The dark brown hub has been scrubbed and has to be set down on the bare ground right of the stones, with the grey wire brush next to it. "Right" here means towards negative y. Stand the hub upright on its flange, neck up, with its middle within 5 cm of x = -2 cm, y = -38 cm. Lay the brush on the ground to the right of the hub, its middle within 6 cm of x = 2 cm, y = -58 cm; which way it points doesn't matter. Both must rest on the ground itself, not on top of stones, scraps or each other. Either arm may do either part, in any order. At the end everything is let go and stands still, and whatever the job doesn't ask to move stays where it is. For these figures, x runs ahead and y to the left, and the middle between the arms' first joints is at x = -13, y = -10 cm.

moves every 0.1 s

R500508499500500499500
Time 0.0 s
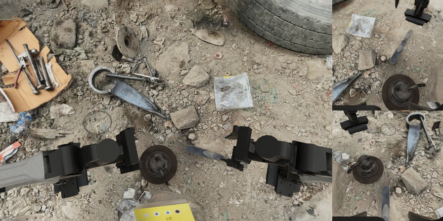C576 R551687261427565521526498597073 L482683261573565521527501404073

R501516498499500497500
R502530497497500490500
R504544495495500481500
R505554494493501474494
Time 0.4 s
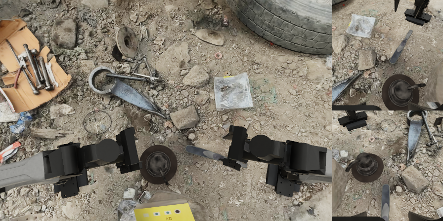C576 R550693261431570520526498597072 L482683261573565521527501404073

R509557492492501470494
R512552492492501470494
R513546493493501471500
R513545493493501471500
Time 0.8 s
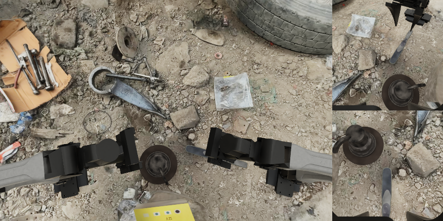C576 R550708260453587514526498597065 L482683261573565521527501404073

R515546493493501470500
R516546492492501469500
R516542493493501471500
R515531493494501477500
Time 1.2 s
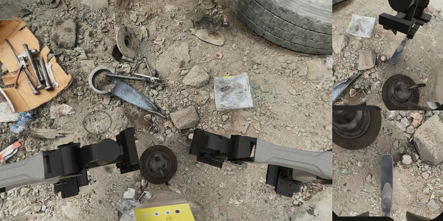C576 R552722260478597508526498597065 L482683261573565521527501404073

R515525493495501481500
R513520493496501484500
R510520494496500486500
R509520495497500487500
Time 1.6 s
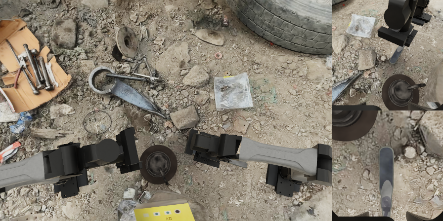C576 R553727259490599505527498596065 L482683261573565521527501404073

R510517495497500488500
R509514495497500491500
R508513495498500493500
R507513495498500494500
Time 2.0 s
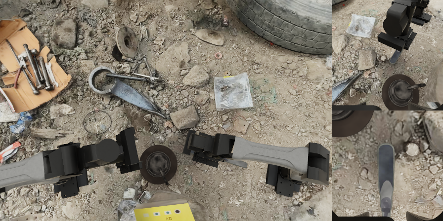C576 R554730259495600504526497596065 L482683261573565521527501404073

R507515496498500493500
R507515496498500493500
R507513496499500494500
R506509496499500496500
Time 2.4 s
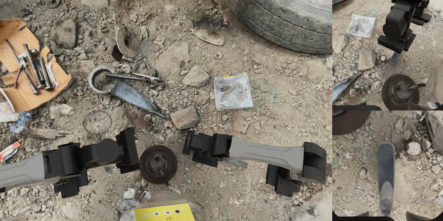C576 R554732259497600504526497596065 L482683261573565521527501404073

R506508496499500496500
R506508496499500496500
R506508496499500496500
R506507496499500496500
R505507497499500496500
R505504497
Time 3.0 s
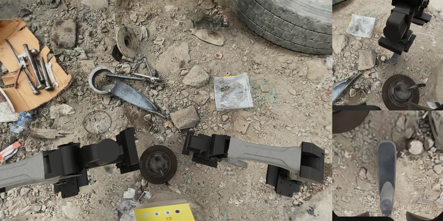C576 R555734258499600503526497596065 L482683261573565521527501404073

R504502499
R503500499
R502499500
hold
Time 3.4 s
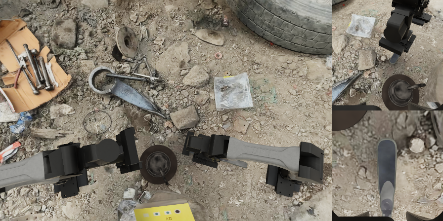C576 R555734258501600503526497596065 L482683261573565521527501404073

hold
hold
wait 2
R499507500
R499514500
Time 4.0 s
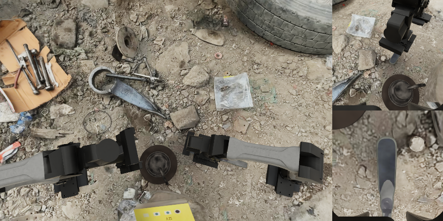C576 R556734258501600503526497596065 L482683261573565521527501404073

R499527500
R497536500
R494536500
R491532501501500504500
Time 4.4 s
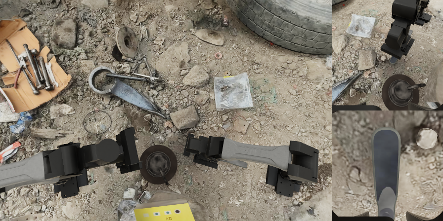C576 R559744257506600502526497596065 L482683261573565521527501404073

R488523502501500506500
R488517502501500506500
R489510502501500505500
R490506501501500504500
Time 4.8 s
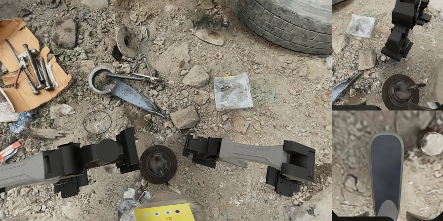C576 R558749257503600502526497596065 L482683261573565521527501404073

R492504501501500503460
R494503500501500503460
R495502500501500502460
R495502500500500502470
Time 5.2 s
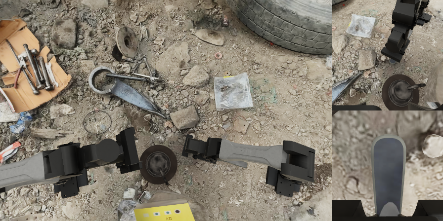C576 R557749257502600502526498596023 L482683261573565521527501404073

R496502501500500502477
R496502501500500502478
R496502501501500502478
R496495501
R496489501
R496476501
R496464501
R496452501
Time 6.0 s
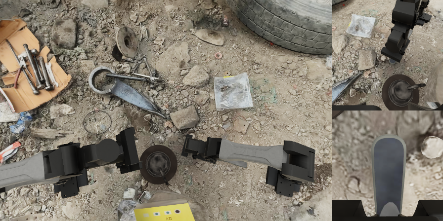C576 R556747257502600502526498596023 L482683261573565521527501404073

R498443500
R502441500
R506442499
R509456498
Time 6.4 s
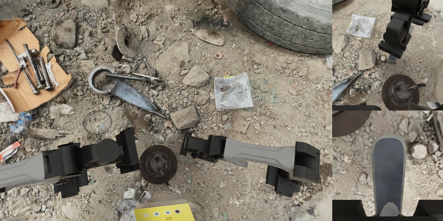C576 R553735258499600503527498596023 L482683261573565521527501404073

R511469498
R512478498
R509480498
R507480499
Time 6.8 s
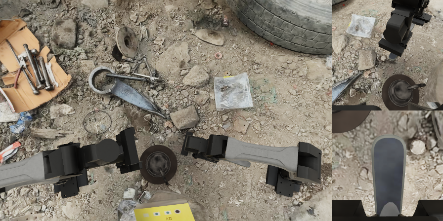C576 R554734258501600502526498596023 L482683261573565521527501404073

R506481499
R504482499
R501486500
R500493500
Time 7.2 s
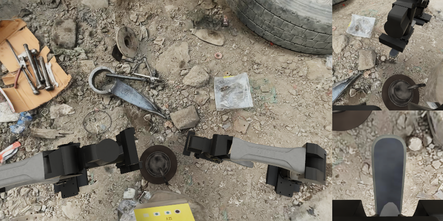C576 R555728257500600502526498596023 L482683261573565521527501404073

hold
R501503500
R501503500
R500503501
R500503501
R500503501
R500503500
R500503500
R500502500
R500502500
R507502504
R514502508
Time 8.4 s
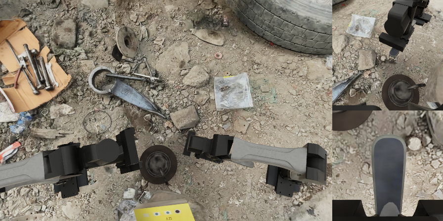C576 R556729257501600503526497596023 L482683261573565521527501404073

R525501515
R533496520500501501490
R535491526500502503490
R535491526501502504490
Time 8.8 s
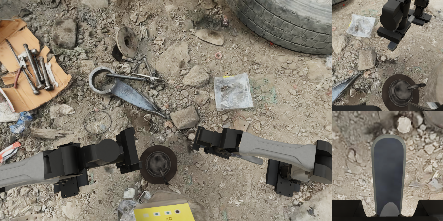C576 R567729262503600502530498595023 L482683261573565521527501404073

R535493524501501504490
R536496522501500503490
R536497521500500502490
R536497521501500503490
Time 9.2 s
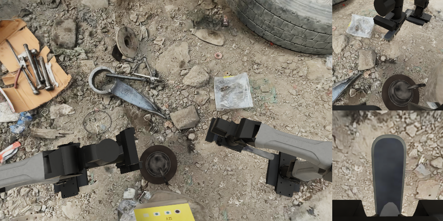C576 R579728269503600501534498594023 L482683261573565521527501404073

R537498520501500503490
R539499518501500503490
R539499517501500502490
R539500516501500502490
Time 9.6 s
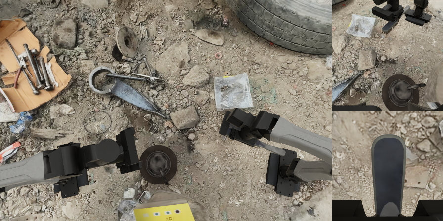C576 R592728274502600501538498593023 L482683261573565521527501404073

R539500515501500502490
R540501514
R541501512501499502490
R541502511501499501490
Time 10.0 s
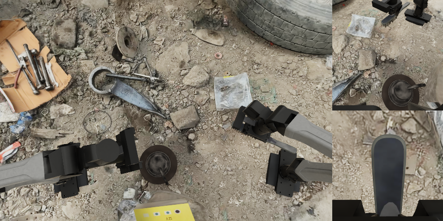C576 R605728277501600501542498591023 L482683261573565521527501404073

R541503509
R542504508501498501490
R543504508
R543504508501497501490
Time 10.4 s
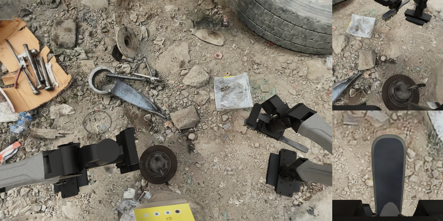C576 R619729280501600501545499589023 L482683261573565521527501404073

R541507508501496501490
R540511508501495501490
R535520507501494501490
R530526508501494501490
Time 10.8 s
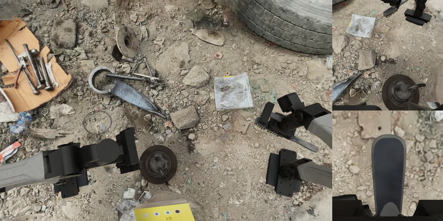C576 R632733281501600500546500589023 L482683261573565521527501404073

R518521507502494501490
R510522508503494501490
R506524509503495501490
R505527507502496501490
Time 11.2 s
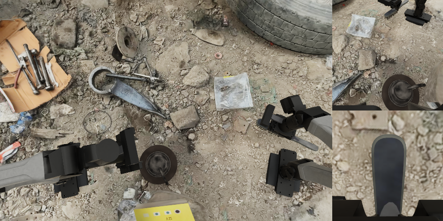C576 R635740281500600500543500590023 L482683261573565521527501404073

R505521505
R503517506
R501515506
R501515505
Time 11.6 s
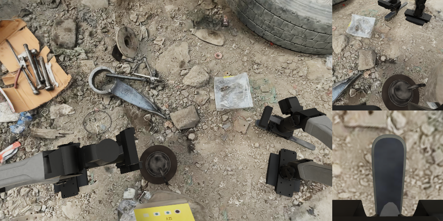C576 R636744282500600501542499591023 L482683261573565521527501404073

R502514502
R502511502
R502511502
R502512501
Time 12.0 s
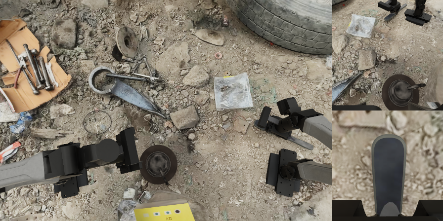C576 R636747282500600502541498591023 L482683261573565521527501404073

R502512501
R502510500
R502506501
R502504501
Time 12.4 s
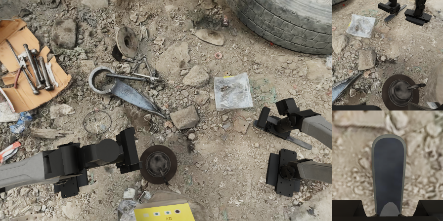C576 R636749283500600502541498591023 L482683261573565521527501404073

R502504500
R502504499
R502503498
R502503498
R502503498
R502503498
R502503498
R502503498
R502503498
R502503498
R502503498499500500524
R502503498499500500524
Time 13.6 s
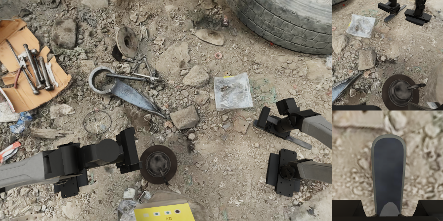C576 R636749283499600503541498591033 L482683261573565521527501404073

R502503498499500500523
R500502498
hold
hold
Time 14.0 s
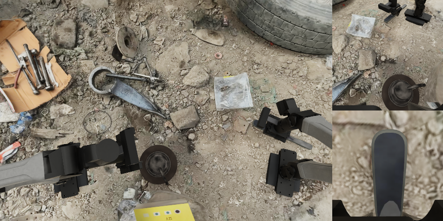C576 R636750283499600502541499591046 L482683261573565521527501404073

hold
hold
R499492500500500500528
R499483500500500500528
R497470499500500500517
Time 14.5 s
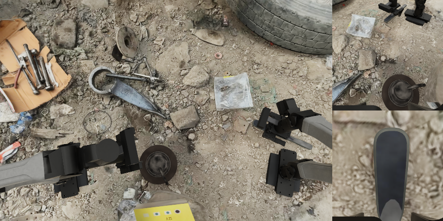C576 R636749282500600501541500591076 L482683261573565521527501404073

R493458501
R485454498
R478457491500501501500
R471465483498502502500
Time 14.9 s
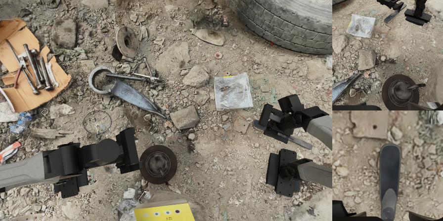C576 R631737284498600505539496592075 L482683261573565521527501404073

R467471479497504502500
R463476479499506504500
R460480481500507505500
R458483482501508507500
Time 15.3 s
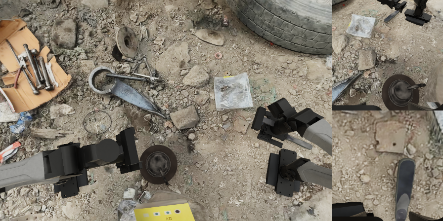C576 R620731279497600505538497593075 L482683261573565521527501404073

R456485484502509508500
R455485485503509509500
R454485485503509510500
R452485487504509510500
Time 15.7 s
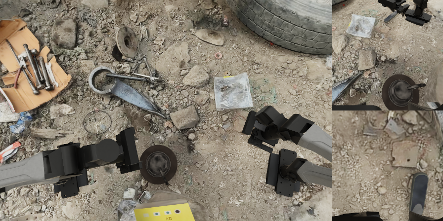C576 R608729273493600506540497591075 L482683261573565521527501404073

R450485489505509511500
R449486490505508511500 L494500499
R450487491504508511500 L488500497
R450488491504508510500 L477500494
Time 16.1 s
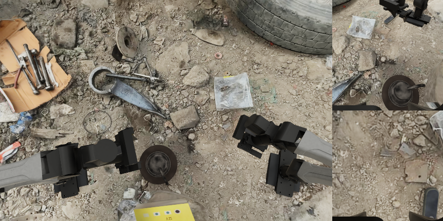C576 R594726269485598510543497590075 L481681260574564522527501404073

R451488491504508510500 L467504492
R450487491505508509500 L459510491499500504500
R450487492505508509500 L457513490499500505500
R450487492505508509500 L459515490499500506500
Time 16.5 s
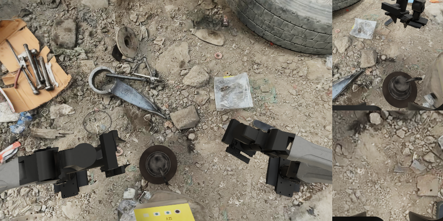C576 R582725265480597513545498589075 L472679258576561522527501404073

R451487492505508510500 L462515491498500506500
R451487492506508510500 L469515493498500507500
R451486491506508510500 L474516494498500507500
R450486491506507510500 L483517495498500507500
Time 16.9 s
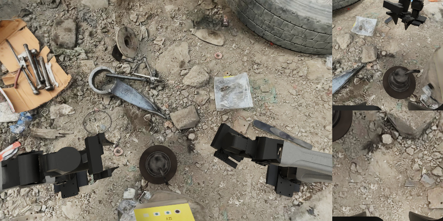C576 R567723261473594518548497587075 L463678256576561522527501404073

R450486491505507510500 L488517497498500507500
R450486492505507510500 L492515498499500506500
R451486491505507509500 L494514498499500505500
R451486490505506509500 L495514498499500505500
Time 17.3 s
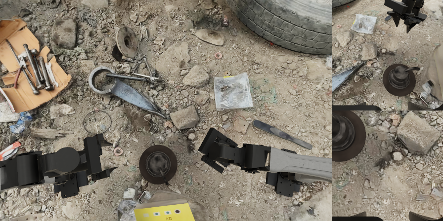C576 R553721257468592523551496586075 L461680256575562522527501404073

R451486490505506509500 L495513499499500505500
R452487490505506510500 L496510499499500504500
R452487490505506510500 L497506499
R452488490505506509500 L499504500
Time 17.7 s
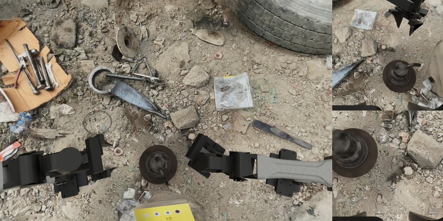C576 R539719253462588528554496584075 L460682255573565521527501404073

R451488490505506509500
R451489491505506509500
R452491491505505509500
R453492492505505508500
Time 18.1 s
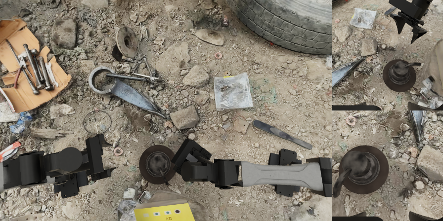C576 R524717250457584533556496582075 L460682255573565521527501404073

R452493492505505508500
R454494492504504507500
R459495493503503505500
R470496494502503503500
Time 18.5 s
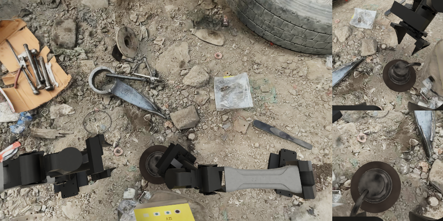C576 R509717248452580537558497581075 L460683255573565521527501404073

R478498495501503501500
R485499495
R486500495
R489501494
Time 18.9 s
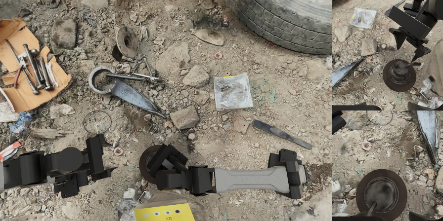C576 R502717248451579538560498580075 L460683255573565521527501404073

R492501494
R498501495
R498501495
R497500495
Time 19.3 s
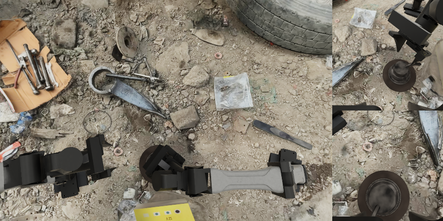C576 R500717248452579538560497580075 L460683255573565521527501404073

R494500495
R493501495
R497501495
R500501495
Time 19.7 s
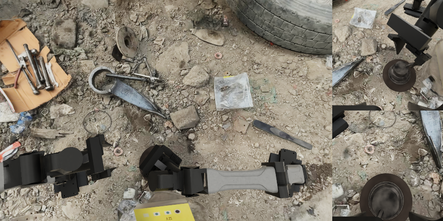C576 R497717247452579538560498580075 L460683255573565521527501404073

R502501495
R502500495
R501500495
R501500495
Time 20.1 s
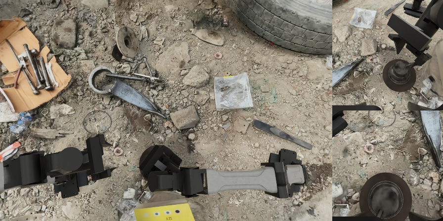C576 R497717247452579539560497580075 L460683255573565521527501404073

R501500496
R501500498
hold
hold
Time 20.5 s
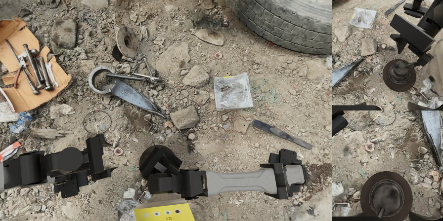C576 R498717246453579539560496580075 L460683255573565521527501404073

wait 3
R497507502
R494515503
R491524505
R489530507
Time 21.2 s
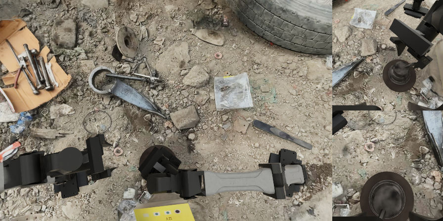C576 R496720246453579539560496580075 L460683255573565521527501404073

R490532507
R492525506
R492519507
R492514507
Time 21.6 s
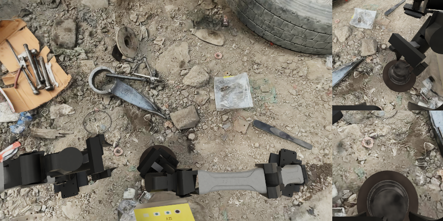C576 R495728246454580539560496580075 L460683255573565521527501404073

R493513507
R495515507
R496515506
R496515506
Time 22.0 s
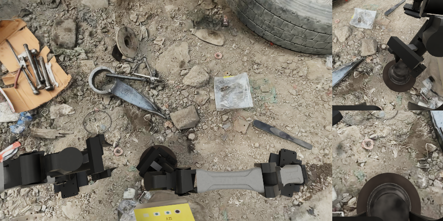C576 R494730247453579539561496579075 L460683255573565521527501404073

R497515506
R497514506
R498512506
R498509505
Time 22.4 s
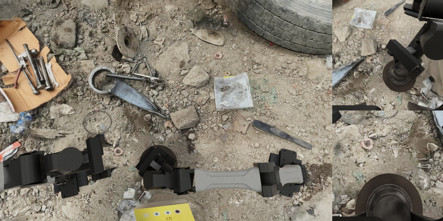C576 R493732247453579539561496579075 L460683255573565521527501404073

R499508505
R499507504
R499507504
R500507504
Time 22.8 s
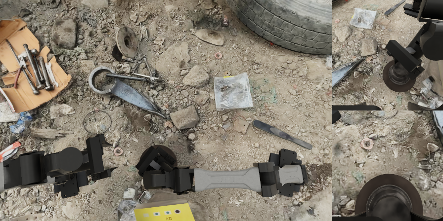C576 R493733248453579540561496579075 L460683255573565521527501404073

R500507503500499500460
R501505502500499499460
R499500499499499500460
R499499499499499500460
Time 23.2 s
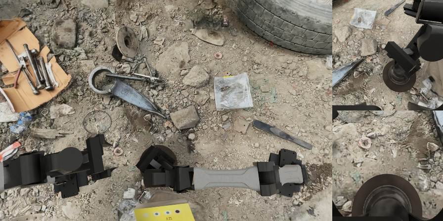C576 R493734249453579540561496579057 L460683255573565521527501404073

R499499499499499500460
R499499499500499500460
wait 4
R501491500
R502483500
R509473499
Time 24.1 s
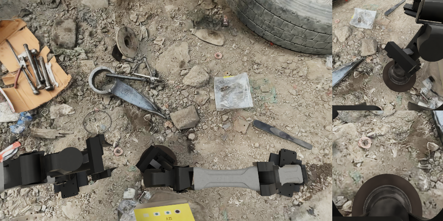C576 R493734249454579539561496579057 L460683255573565521527501404073

R515463498
R529458497500497501490
R542453496500497501490
R542453496
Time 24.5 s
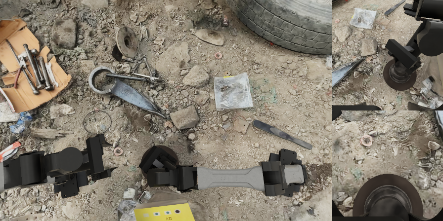C576 R497734248452580537558498581056 L460683255573565521527501404073

R549450497501498499490
R551448498502498501490
R549446499503498502490
R552443501503498503490
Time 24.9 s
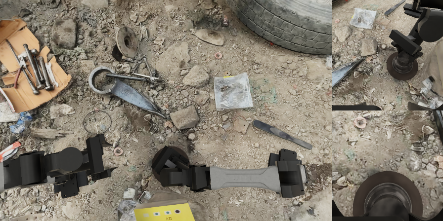C576 R510734246456584533556497583056 L460683255573565521527501404073

R550440504504498505490
R535440506506498508490
R528437507506498509490
R526433510507498511490
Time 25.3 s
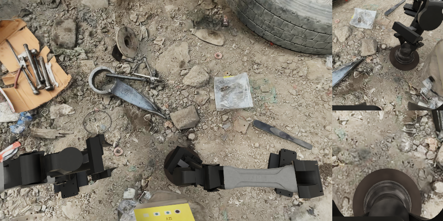C576 R523734246460587530554496584056 L460683255573565521527501404073

R531428514507496513490
R525429513507497513490
R511429512507499515490
R492430512508501518490
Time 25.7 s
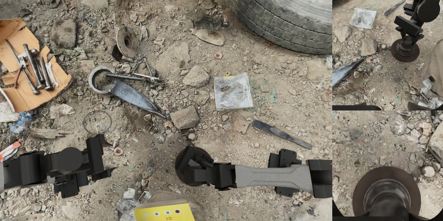C576 R535734246466590527549493587056 L460683255573565521527501404073

R481430511508502522490
R479430511508502523490
R479430511508502523490
R480431511508502522490
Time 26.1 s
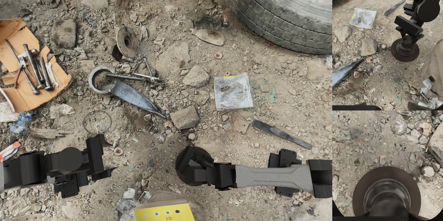C576 R536733246466590527547492588056 L460683255573565521527501404073

R480432511507503523490
R488431513506503523490
R500431515505502523490
R513435516504500521490
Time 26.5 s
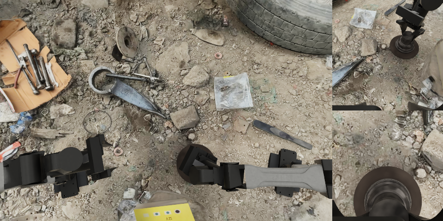C576 R538726247461587529547492588055 L460683255573565521527501404073

R515443516503500518490
R519456520503501515490
R519467521502501515490
R519473521501501516490
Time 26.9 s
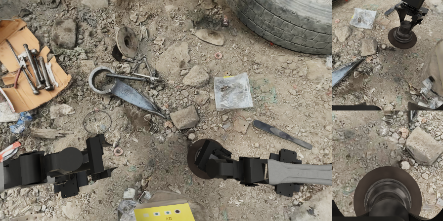C576 R550721253461587530546490588055 L460683255573565521527501404073

R518474520501500517490
R514472521501500518490
R509471522502500520490
R507471523502499521490
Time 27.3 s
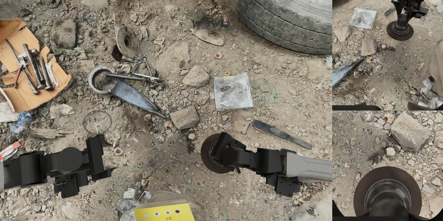C576 R565722260463588530548491587055 L460683255573565521527501404073

R506474523502499520490
R505477523503498519490
R503480522503498519490
R499483520503497518490
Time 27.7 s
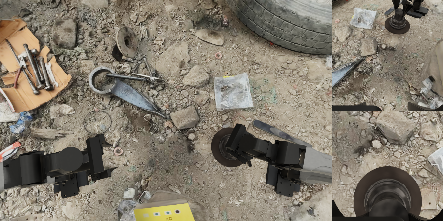C576 R577722266462587530549492587055 L460683255573565521527501404073

R495485518503497518490
R487486515503496518490
R481488512503496519490
R473488510503496520490
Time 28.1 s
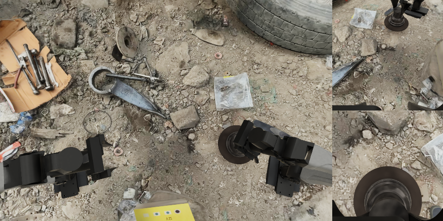C576 R585725269464589529549492587055 L460683255573565521527501404073

R467488509504497520490
R463488510505497521490
R460487511505498522490
R459488512505499522490
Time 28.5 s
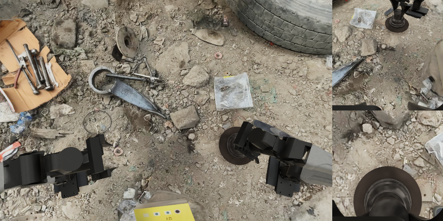C576 R586729268463589527547493588055 L460683255573565521527501404073

R461488511505499522490
R464490510504499519490
R468491508503500517490
R472492506502500515490
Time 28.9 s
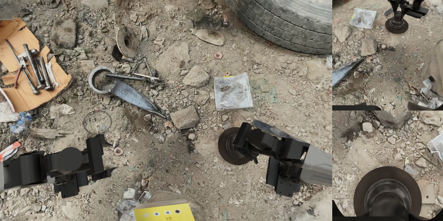C576 R586732268462589527547493588055 L460683255573565521527501404073

R474494505501500513490
R476496504500500512490
R478498503500500511490
R481500501499500509490
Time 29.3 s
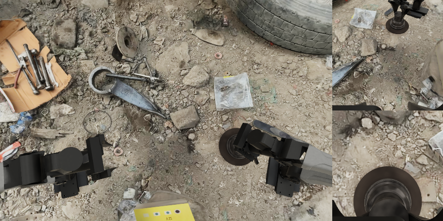C576 R587733268464589527547493588055 L460683255573565521527501404073

R484505499498500507490
R484505499498500507490
R484504499498500507490
R484504500498500507519
R484504500498500507519
R484504499498500507519
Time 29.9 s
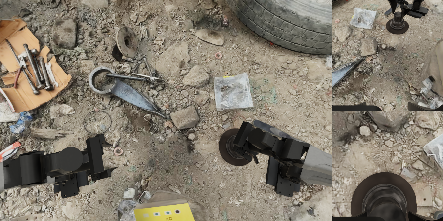C576 R583730271458585532548491587074 L460683255573565521527501404073

R491510492494500504500
R509523483489500495500
R519529480488500490500
R521527482490500489500
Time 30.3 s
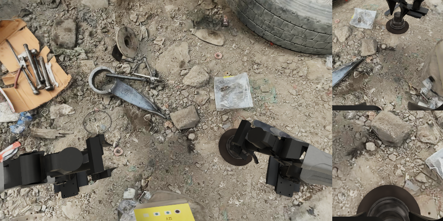C576 R579730271452583530548496588075 L460683255573565521527501404073

R519511486493500491500
R515495491496500494500
R512474493498500497500
R513458493
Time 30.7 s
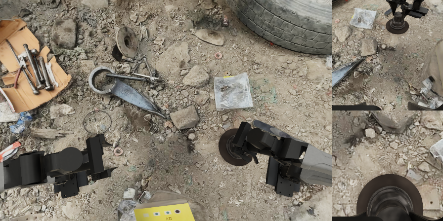C576 R583730268458587526548496588075 L460683255573565521527501404073

R512446493
R512443493
R515455493
R517466492499501496500
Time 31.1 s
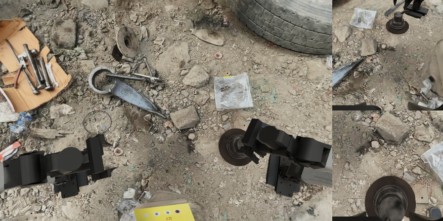C576 R583714267455585527548498588075 L460683255573565521527501404073

R516481493498501496500
R512490495499500496500
R508494498
R505493499
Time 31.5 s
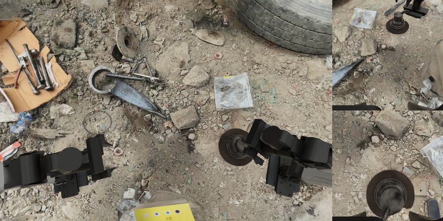C576 R586712266458587525548498588075 L460683255573565521527501404073

R502492501
R501492501
R500492502
R501495502
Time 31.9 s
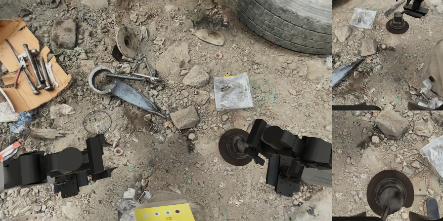C576 R586710266458587525548498588075 L460683255573565521527501404073

R501497502
hold
hold
hold
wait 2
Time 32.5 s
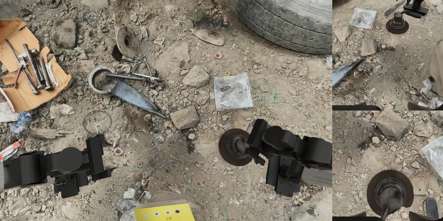C576 R587710265458587525548498588075 L460683255573565521527501404073

hold
hold
hold
hold
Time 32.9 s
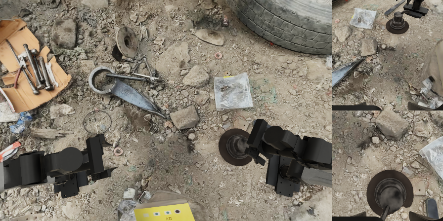C576 R587710266458587525547498588075 L460683255573565521527501404073

hold
hold
hold
hold
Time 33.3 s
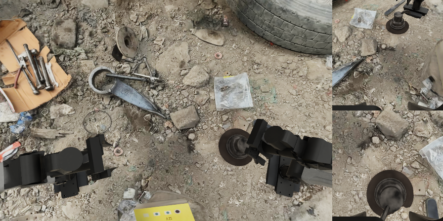C576 R587710266458587525547498588075 L460683255573565521527501404073

hold
hold
hold
hold
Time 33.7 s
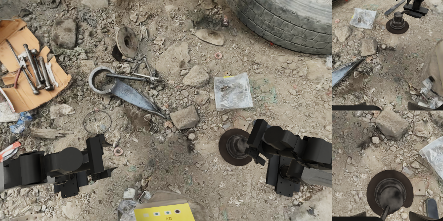C576 R587710266458587525547498588075 L460683255573565521527501404073

done
